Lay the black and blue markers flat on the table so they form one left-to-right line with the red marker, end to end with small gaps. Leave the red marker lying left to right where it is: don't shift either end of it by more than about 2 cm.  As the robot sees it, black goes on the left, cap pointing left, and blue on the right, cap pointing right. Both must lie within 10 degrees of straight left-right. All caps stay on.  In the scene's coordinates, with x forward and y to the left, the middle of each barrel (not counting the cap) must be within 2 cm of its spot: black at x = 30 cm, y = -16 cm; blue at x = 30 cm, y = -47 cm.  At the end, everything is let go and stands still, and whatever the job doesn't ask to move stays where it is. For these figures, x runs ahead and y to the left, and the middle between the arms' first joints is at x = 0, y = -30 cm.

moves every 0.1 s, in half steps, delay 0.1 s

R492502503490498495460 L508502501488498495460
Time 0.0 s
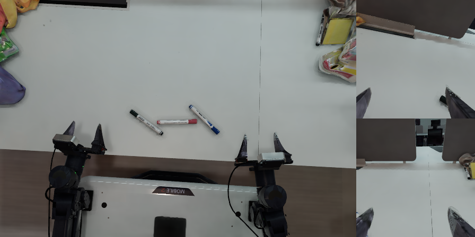C583 R560735266496511599600504503088 L424745276519520596596476486088

R484502507479496489460 L516502503477496491460
R473498512473494484465 L524490506471492488465
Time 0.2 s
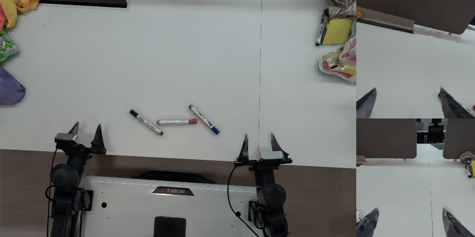C583 R559736266496516599600502504066 L425748276520527594596474487065

R467498514471494482484 L531482510471490484484
R461504519469494480494 L539486511469488484494
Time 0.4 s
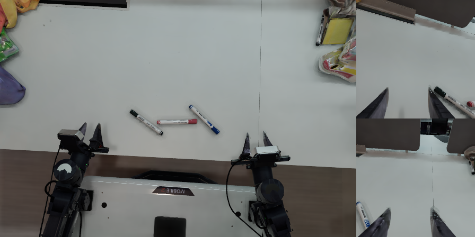C583 R556736267494526596600497507044 L428748276520537591595470492043

R457506521469494480500 L545490513467486484500
R453508521469492482500 L547492513467484484500
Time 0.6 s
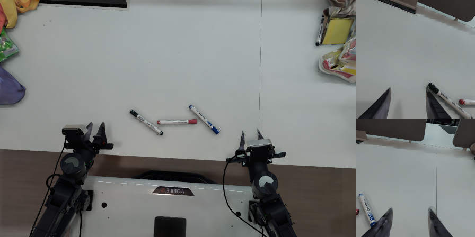C583 R553737269493534594599493510041 L431748277519545587594466496040

R453508521469492482500 L547492513467482484500
R453510519467490484500 L547496513467480484500
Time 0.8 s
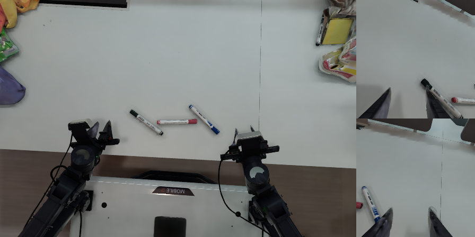C583 R548738271493545589598487514041 L436749277518555582593463504040

R453514519467490484500 L549496513467480486500
R453518517467488486500 L549500513467478486500
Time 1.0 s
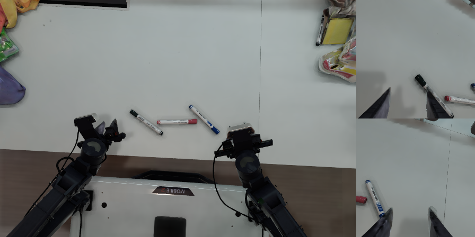C583 R542739274493557582596482520041 L442749278516566573591461516040

R451520515467486486500 L549500513467478488500
R451524515465484488500 L549504511465478490500
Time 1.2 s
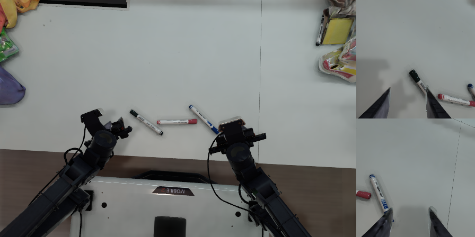C583 R539741275493564577595480525041 L446750279514572568589461523040

R453526515465484488500 L551504511465478490500
R457532511465482488500 L553510507465478490500
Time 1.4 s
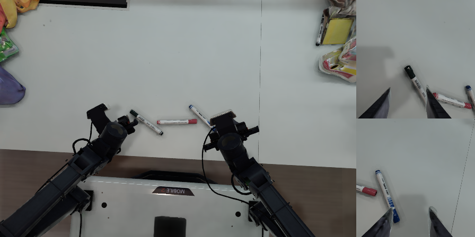C583 R533744278493574567592479533041 L452751280511581558585463536040

R458536509465480488500 L551512507465478490500
R466540506465480488500 L546514505465478492500
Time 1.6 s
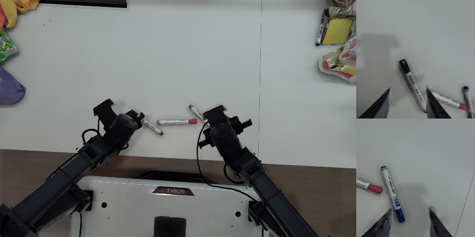C583 R529747280492581558589480540041 L457753281509587548582466546040

R474536504469482490500 L538514503468480494500
R484526499478486493500 L526510500478484495500
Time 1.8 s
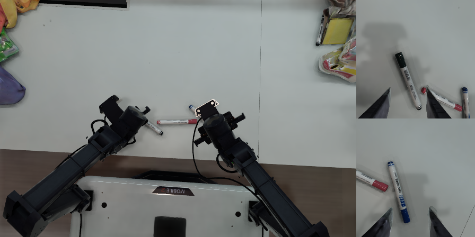C583 R525751281492587549586481547041 L461755282507592539578471555040

R490520497480486495500 L518508499480486497500
R494518496478486495500 L516508501480486497500
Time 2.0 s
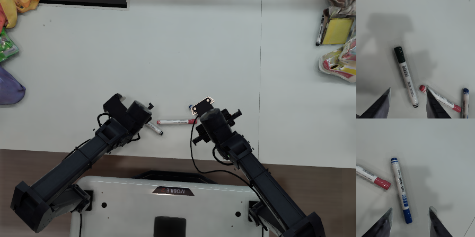C583 R524753281493590542584482552041 L463756282506595532575475561040

R494518496478488495500 L514508501480486497500
R498512494486492497500 L508504499486490499500
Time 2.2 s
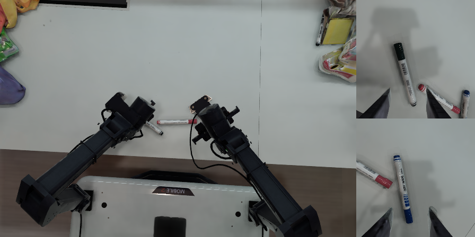C583 R524755281493593536581485556041 L464758282505597525573479566040

R498512494482488497500 L508502499484488499500
R498512496476486498500 L508506501478484499500
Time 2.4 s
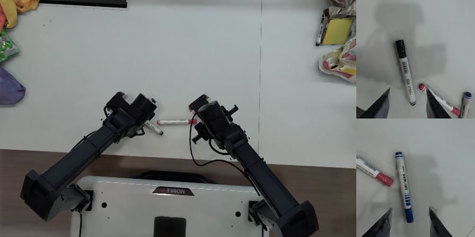C583 R523756281493595532579486559041 L465759281504598521570483569040

R498514494476486498500 L506506500478484499500
R499510490478486497500 L502504496478486501500
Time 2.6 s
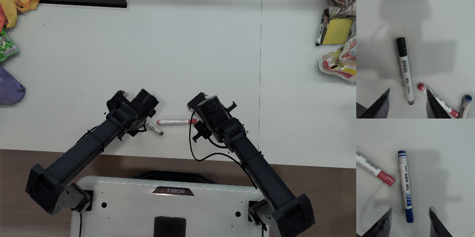C583 R523758282493597525577490563041 L465760282503599514567488574040

R499508488476484498500 L502502496476486502500
R499506490478486497500 L500500498480486501500
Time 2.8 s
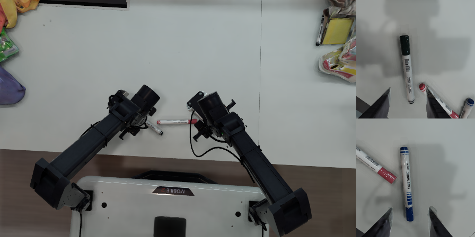C583 R523759282493598518574493567041 L466761282502600507563494577040

R501504490482490499500 L500498496486490501500
R499500490490494501500 L502496498494494500500
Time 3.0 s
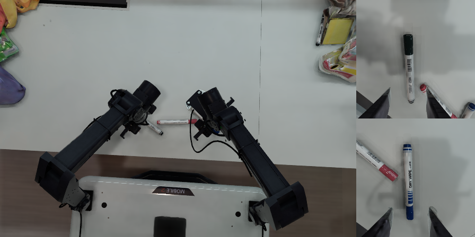C583 R523760282493599512572496570041 L466761281501600501560499580040

R499500492494498500500 L502496500
R499500492 L502494500
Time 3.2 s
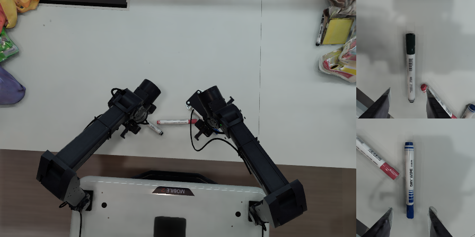C583 R523760281493599510571498571041 L466761281500600499559501581040

R498498494 L502494500
R498498494 L502494500
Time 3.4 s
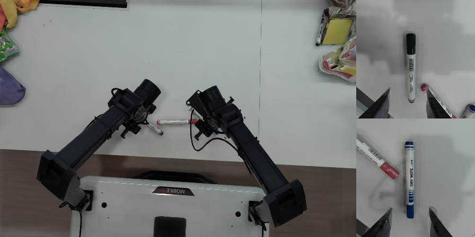C583 R523760281493599510571498571041 L465762281500600499559501581040

R498498494 L502494502
R499498492 L502494502
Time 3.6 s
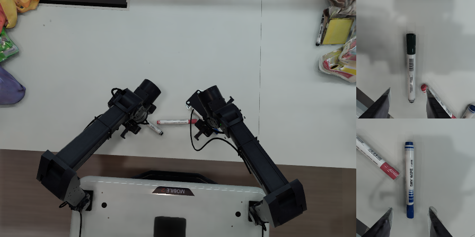C583 R523760281493599510571498571041 L465762281500600499559501581040

R497498492 L502494500
R500498494 L502494500
R500500494 L502494500
R500500494 L502494502
R500498494 L502494500
R500498494 L502494502
R500498494 L502494500
R500500494 L502494500
R500500494 L502496500
R498498494 L502496500
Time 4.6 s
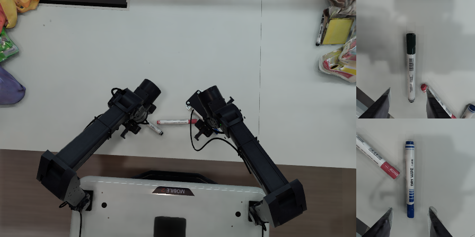C583 R523760281493599509570498571041 L466761281500600499559501581040

R500498496 L502496500
R498498496 L502496500
R498498496 L502496500
R498500496 L502496500
R498500496 L500496502
R498500496 L500496502
R498500496
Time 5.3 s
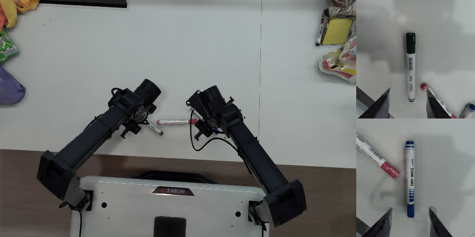C583 R523760281493599509570498571041 L466761281500600499559501581040

R498500496
R500500496
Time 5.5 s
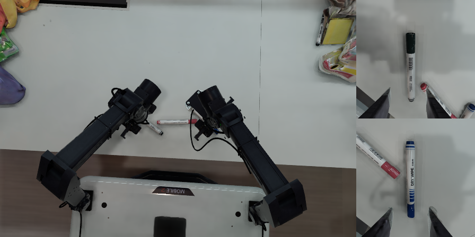C583 R523760281493599509570498571041 L466761281500600499559501581040

hold
hold
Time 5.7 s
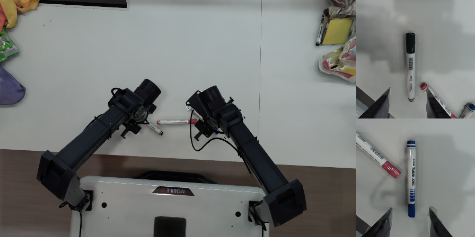C583 R523760281493599509570499571041 L466761281500600499559501581040

hold
R498512498494500494500 L496512500
R496526498489502489500 L494524502500502500500
R498542498485504485500 L496540502
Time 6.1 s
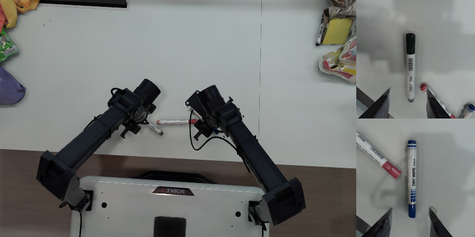C583 R522761281494600506570499571041 L465762281500600499558501581040

R502546498487506483500 L498548502
R504530500491504489500 L500538502
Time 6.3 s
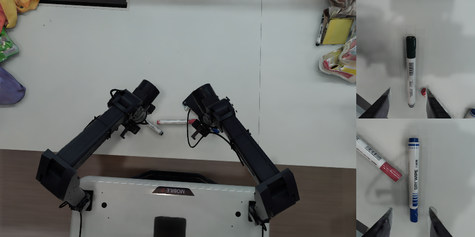C583 R522765280499600501571500571041 L465765281501600499558500581040

R504526500498502494500 L500534502
R504526502 L502534502
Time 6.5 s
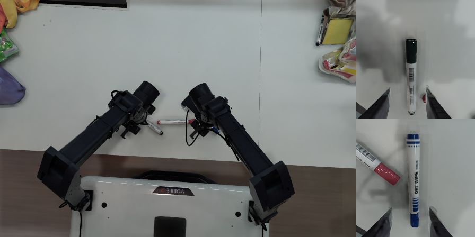C583 R522768280502600498571500570041 L465768281501600499559500581040

R504530502 L500536500
R502522504 L500526500
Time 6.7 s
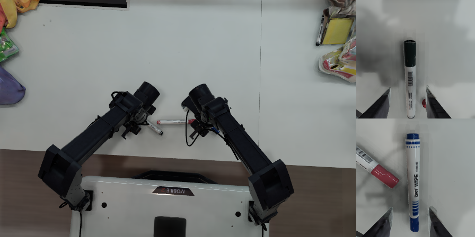C583 R522771280502600498571500570041 L465771281501600499559500581040

R502518504 L500522500
R504518504 L500522500
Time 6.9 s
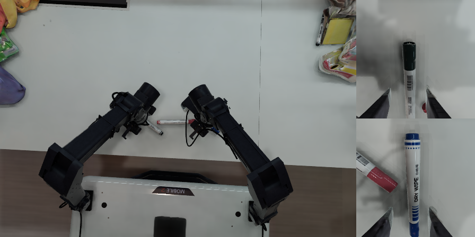C583 R522773280502600498571500570041 L465772281501600499559500581040

R504518502 L500524500
R504518502 L498524500
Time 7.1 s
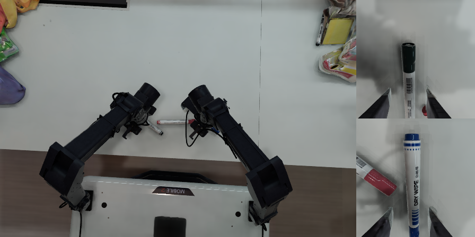C583 R522774280502600498571500570041 L465774282501600499559500581040

R504512502 L498518498
R504512502 L498516498
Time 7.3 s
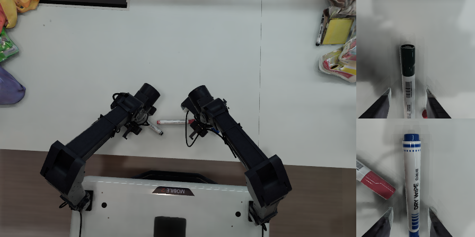C583 R522775280502600498571500570041 L465775282501600499559500581040

R504512502 L500516498
R504510502 L500516498
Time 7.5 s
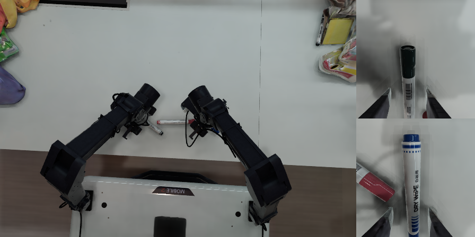C583 R522776280502600499571500570041 L465776282501600499559500581040

R504506502 L500512498
R504504502 L500508498
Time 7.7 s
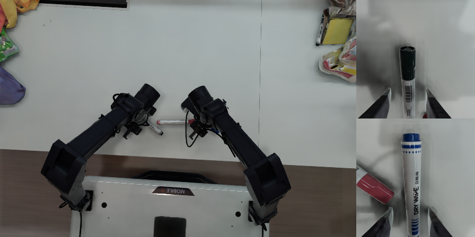C583 R522777280502600498571500570041 L465776282501600499559500581040

R504504502 L498508498
R506502502 L498508498
R506502500 L498508498
R506502500 L500508498
R504502502 L500508498
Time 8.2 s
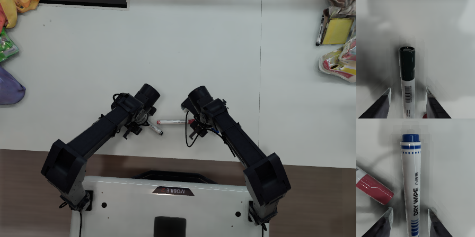C583 R522777280502600498571500570041 L465777282501600499559500581040

R504502502 L500506498
R504500502 L500504498
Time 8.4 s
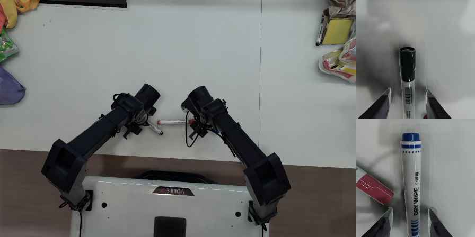C583 R522777280502600498571500570041 L465777281501600499559500581040

R504502502 L500504498
R504502502
R504500502 L500504498
R504500502
R504502502
R504502502
R504502502
R504500502
R504502502
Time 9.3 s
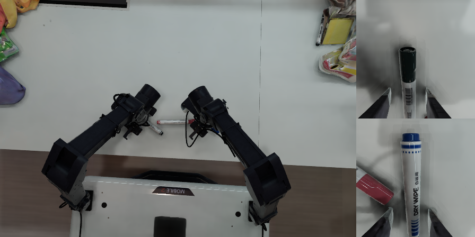C583 R522777280502600499571500570041 L465777281501600499559500581040

hold
hold
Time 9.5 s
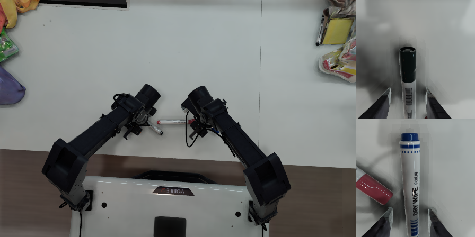C583 R522777280502600499571499570041 L465777281501600499559500581040

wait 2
R502500500500500500460 L498500500500502500460
R502500500500500500460 L498500500500502500460
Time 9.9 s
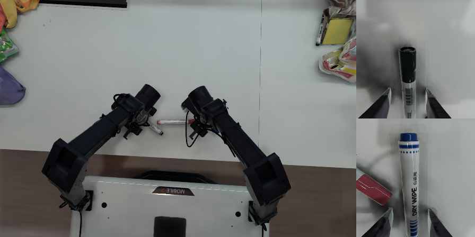C583 R522777280502600499572499570034 L465777281501600499559500581033

R502500500500500500473 L500500502500500500474
R502500500500500500486 L500498502500500500486
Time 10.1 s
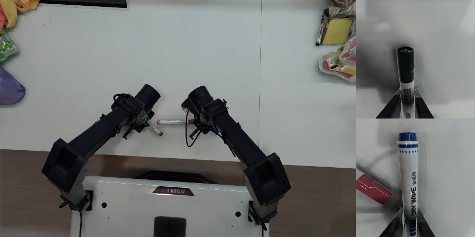C583 R522777280502600499572499570015 L465778281501600499560501580014

R502500500500500500486 L500498502500500500486
R502500500500500500486 L500498502500500500486
R500492500 L500492502
R500484500 L500486502
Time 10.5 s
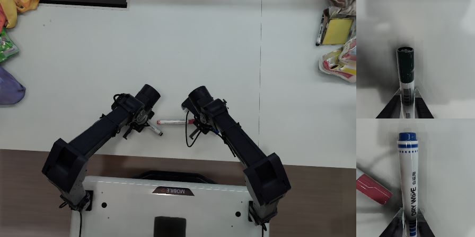C583 R522777280502600499572499570015 L465778281501600499560501580014

R502470500 L498476500
R502458502 L498468500
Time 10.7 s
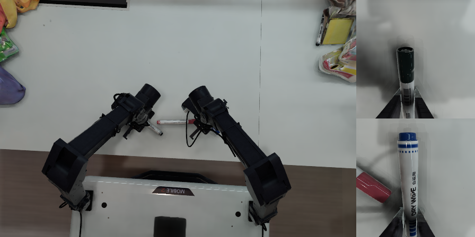C583 R522776280503600498572499570015 L465777281500600498560501580014

R512454501502490500490 L494460500500492500490
R522458499500480500490 L490458503500484500490
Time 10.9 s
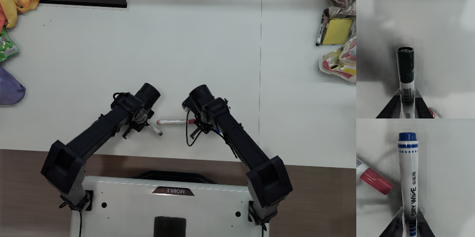C583 R523774280503600498572499570015 L465775281500600498560501580014

R532468498500466500490 L478464501500472500490
R538478499500458500490 L470472502500464500490
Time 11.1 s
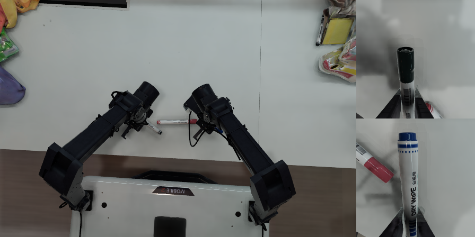C583 R525770280503600499566499575015 L464771282500600498556501583014

R542488497500452500490 L464482502500462500490
R544494497500452500490 L462492501500462500490
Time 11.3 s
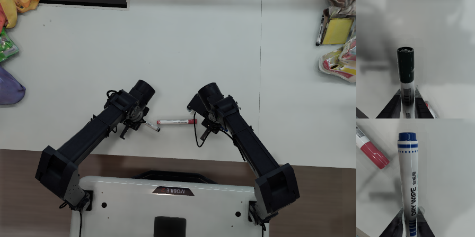C583 R529768280503600499557499582015 L461768282500600499546501589014

R526496498500466500490 L474496500500474500490
R520500501502470502490 L480500501502478498490
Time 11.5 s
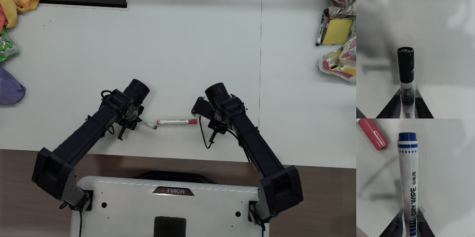C583 R533768280503600499546500589015 L457768282500600498537502593014

R520502501502470502490 L482502501502478498490
R522502501502472502490 L480502503502476498490
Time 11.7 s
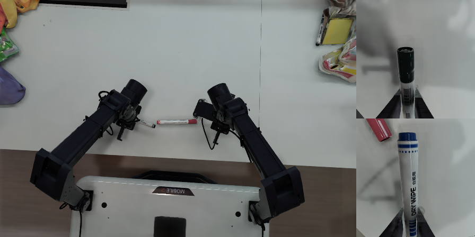C583 R535769279503600499538500593015 L456769282500600498532502595014

R512498503502480502490 L486500503502482498490
R508500501500478502490 L492502503502484498490
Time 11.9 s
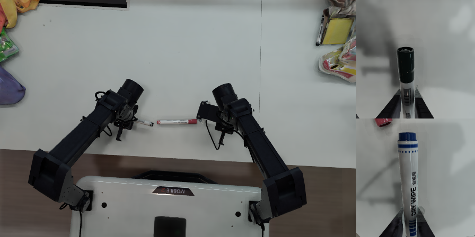C583 R537769279503600499532500595015 L454769282500600498526502596014

R508502501500476502490 L494504502500482498490
R510506499500474502490 L492506503500478498490
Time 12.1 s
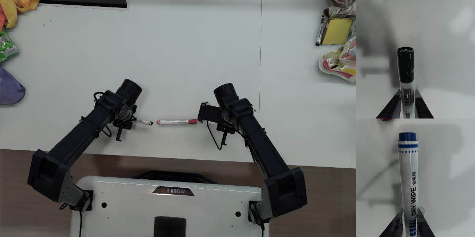C583 R538770279503600499525500597015 L453770282500600499521501598014

R506504502500476502490 L494506500500480498490
R502504502502476502490 L496508500500480498490
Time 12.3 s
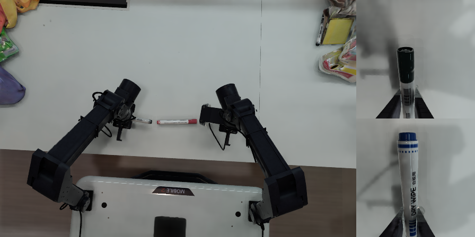C583 R540770279503600499518500598015 L452770282500600499515501599014

R500506502502476502490 L500508500500480498490
R500502500500484502490 L500504500500486498490
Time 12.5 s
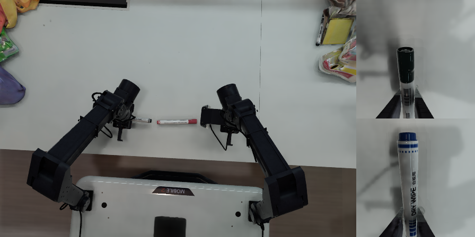C583 R540771279503600499511500599015 L452771283500600499510501600014

R498498502500492502490 L502502500500492498490
R496496500
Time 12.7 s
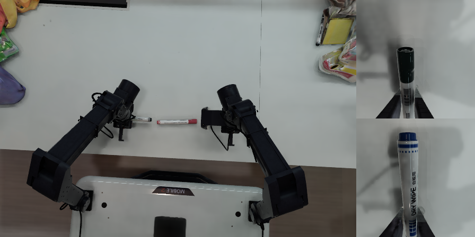C583 R540772279503600500507500600015 L452771283500600499506501600014

R496496500
R496496500
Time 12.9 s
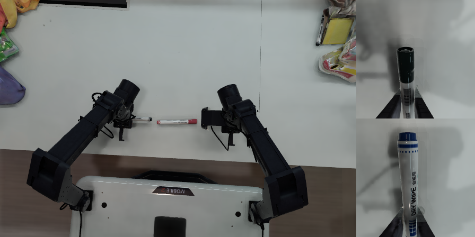C583 R540772279503600500506500600015 L452772283500600499506501600014

R496496500
R496496500
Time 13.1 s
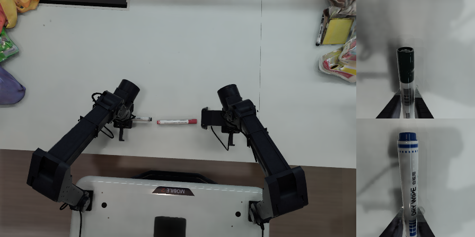C583 R540772279503600500506500600015 L452772283500600499505501600014

R496496500
R496498500
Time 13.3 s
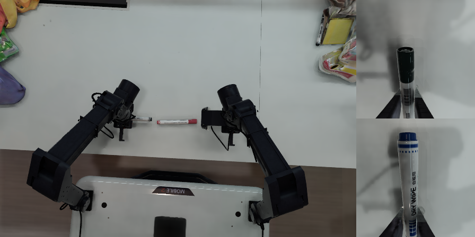C583 R540772279503600500506500600015 L452772283501600499505501600014

R496498500
hold
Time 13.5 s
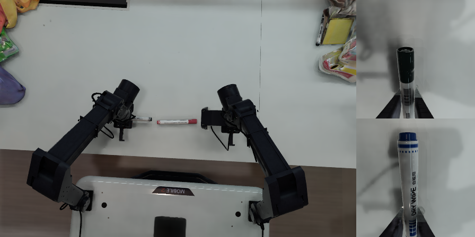C583 R540772279503600500506500600015 L452772283501600499505501600014

hold
R498504500 L500506500
R498512500 L500512500
R498518500 L500516500
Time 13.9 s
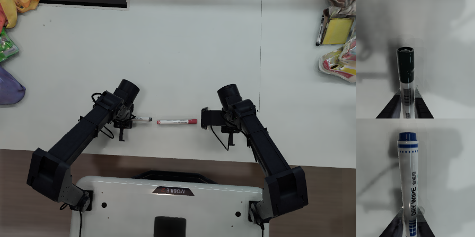C583 R540772279502600500506500600015 L452772282501600499505501600014

R498522500 L500518500
R498520500 L500516500
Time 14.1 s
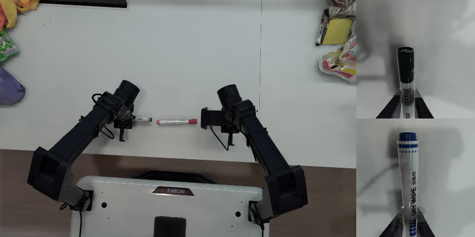C583 R540773279502600500506500600015 L452774282501600499505501600014

R498520500 L500516502
R500520498 L500516502
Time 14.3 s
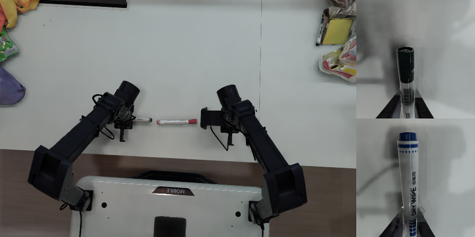C583 R540775279502600500506500600015 L452775282501600499505501600014

R500516498 L500514500
R500512498 L500510500
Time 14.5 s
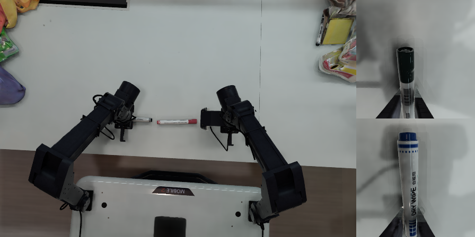C583 R540776279502600500506500600015 L452777282501600499505501600014

R500508500 L500504500
R500506498
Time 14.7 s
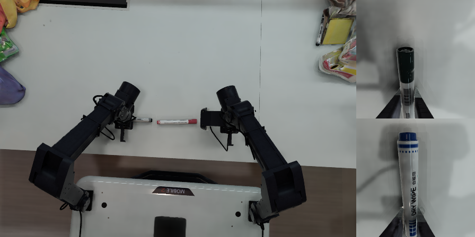C583 R540776279502600500506500600015 L452777282501600499504501600014

R500506498
R500506498
R500506498
R500504498
R500504498
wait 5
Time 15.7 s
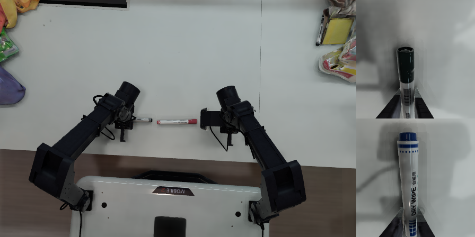C583 R540777279502600500506500600015 L452777282501600499504501600014

hold
R500500500500500500540 L500500500500500502540
R500500500500500500540 L500500500500500502540
R500498500500500500540 L500498500500502500540
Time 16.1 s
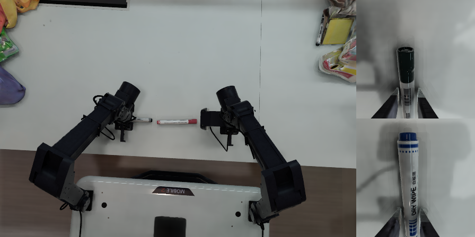C583 R540777279502600500506500600031 L452777282501600499505501600031

R500498500500500500540 L500496504502502500540
R500478500500500500532 L500478504502500500532
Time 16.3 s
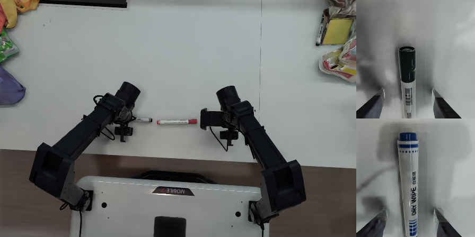C583 R540777279502600500506500600055 L452777282501600498505501600055

R500460500500500500519 L500460504502500500518
R500434500502500500506 L500434502502500500505
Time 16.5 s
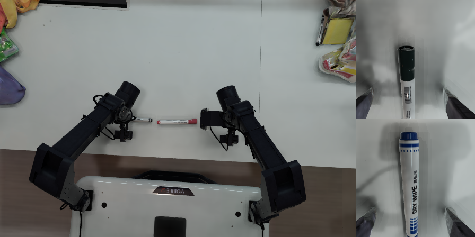C583 R540777279502600499506501600081 L452777282501600499505501600082

R500420500 L500420500
R500422498 L498420496
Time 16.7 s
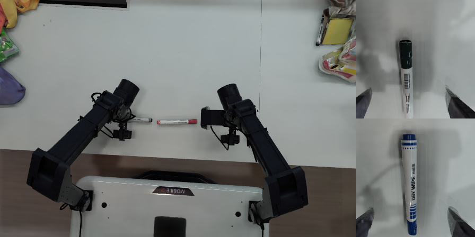C583 R540769280502600500506500600086 L452770283501600500505500600086

R502428496 L498428494
R501448492 L498448494
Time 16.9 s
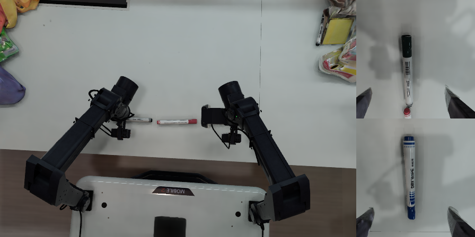C583 R540762280502600501506499600086 L452762283501600500505500600086

R502460494 L500462496
R502478496 L500478496
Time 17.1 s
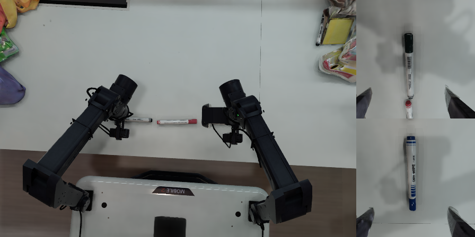C583 R540758280502600500505500600086 L452758283501600499505501600086

R502488498 L500488498
R502494500 L500492500
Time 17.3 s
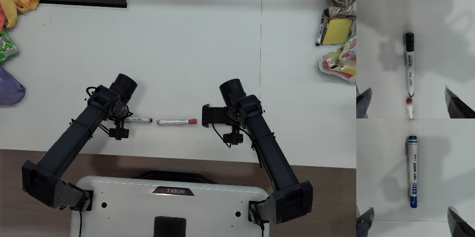C583 R540757279502600500505500600086 L452757283501600499505501600086

R500494500 L500492500
R500494500 L500494500
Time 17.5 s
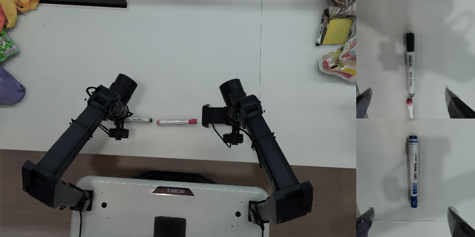C583 R540757279502600500505500600086 L452757283501600499505501600086

R500494500 L500494502
R500494500 L500494502
R500494500 L500494500
R500494500 L500494500
R500496502 L500494500
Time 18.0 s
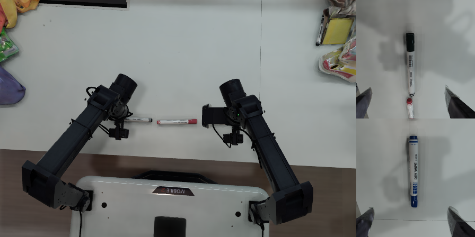C583 R540756279502600500505500600086 L452757283501600499505501600086

L500494500
L500494500
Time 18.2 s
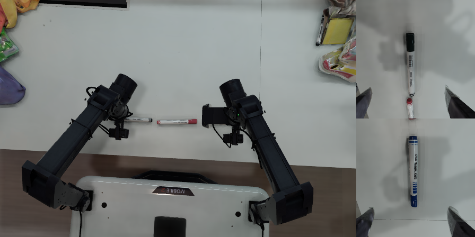C583 R540756279502600500505500600086 L452757283501600499505501600086

L500496502
hold
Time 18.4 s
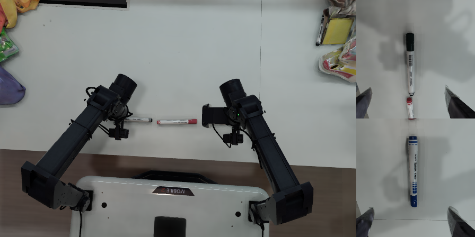C583 R540756279502600500505500600086 L452756283501600499505501600086

hold
hold
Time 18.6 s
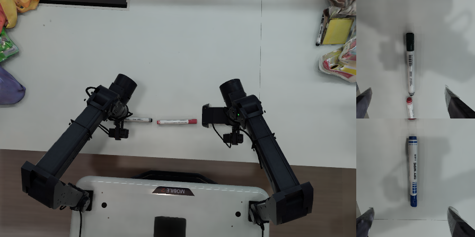C583 R540756279502600500506500600086 L452756283501600499505501600086

hold
hold
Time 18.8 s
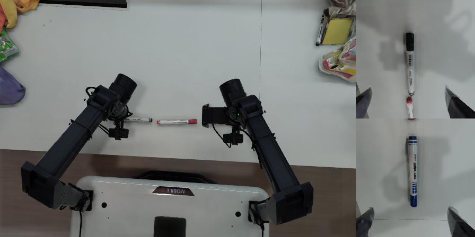C583 R540756279502600500506500600086 L452756283501600499505501600086

hold
hold
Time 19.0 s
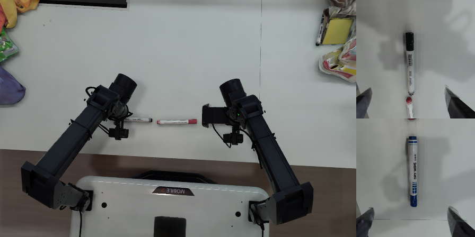C583 R540756279502600500506500600086 L452756283501600499505501600086

hold
hold
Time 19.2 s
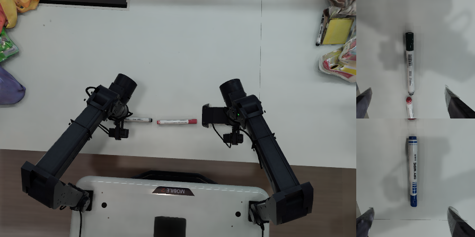C583 R540756279502600500506500600086 L452756283501600499505501600086

hold
hold
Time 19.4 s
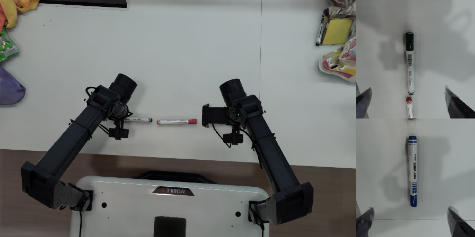C583 R540756279502600500506500600086 L452756283501600499505500600086

done
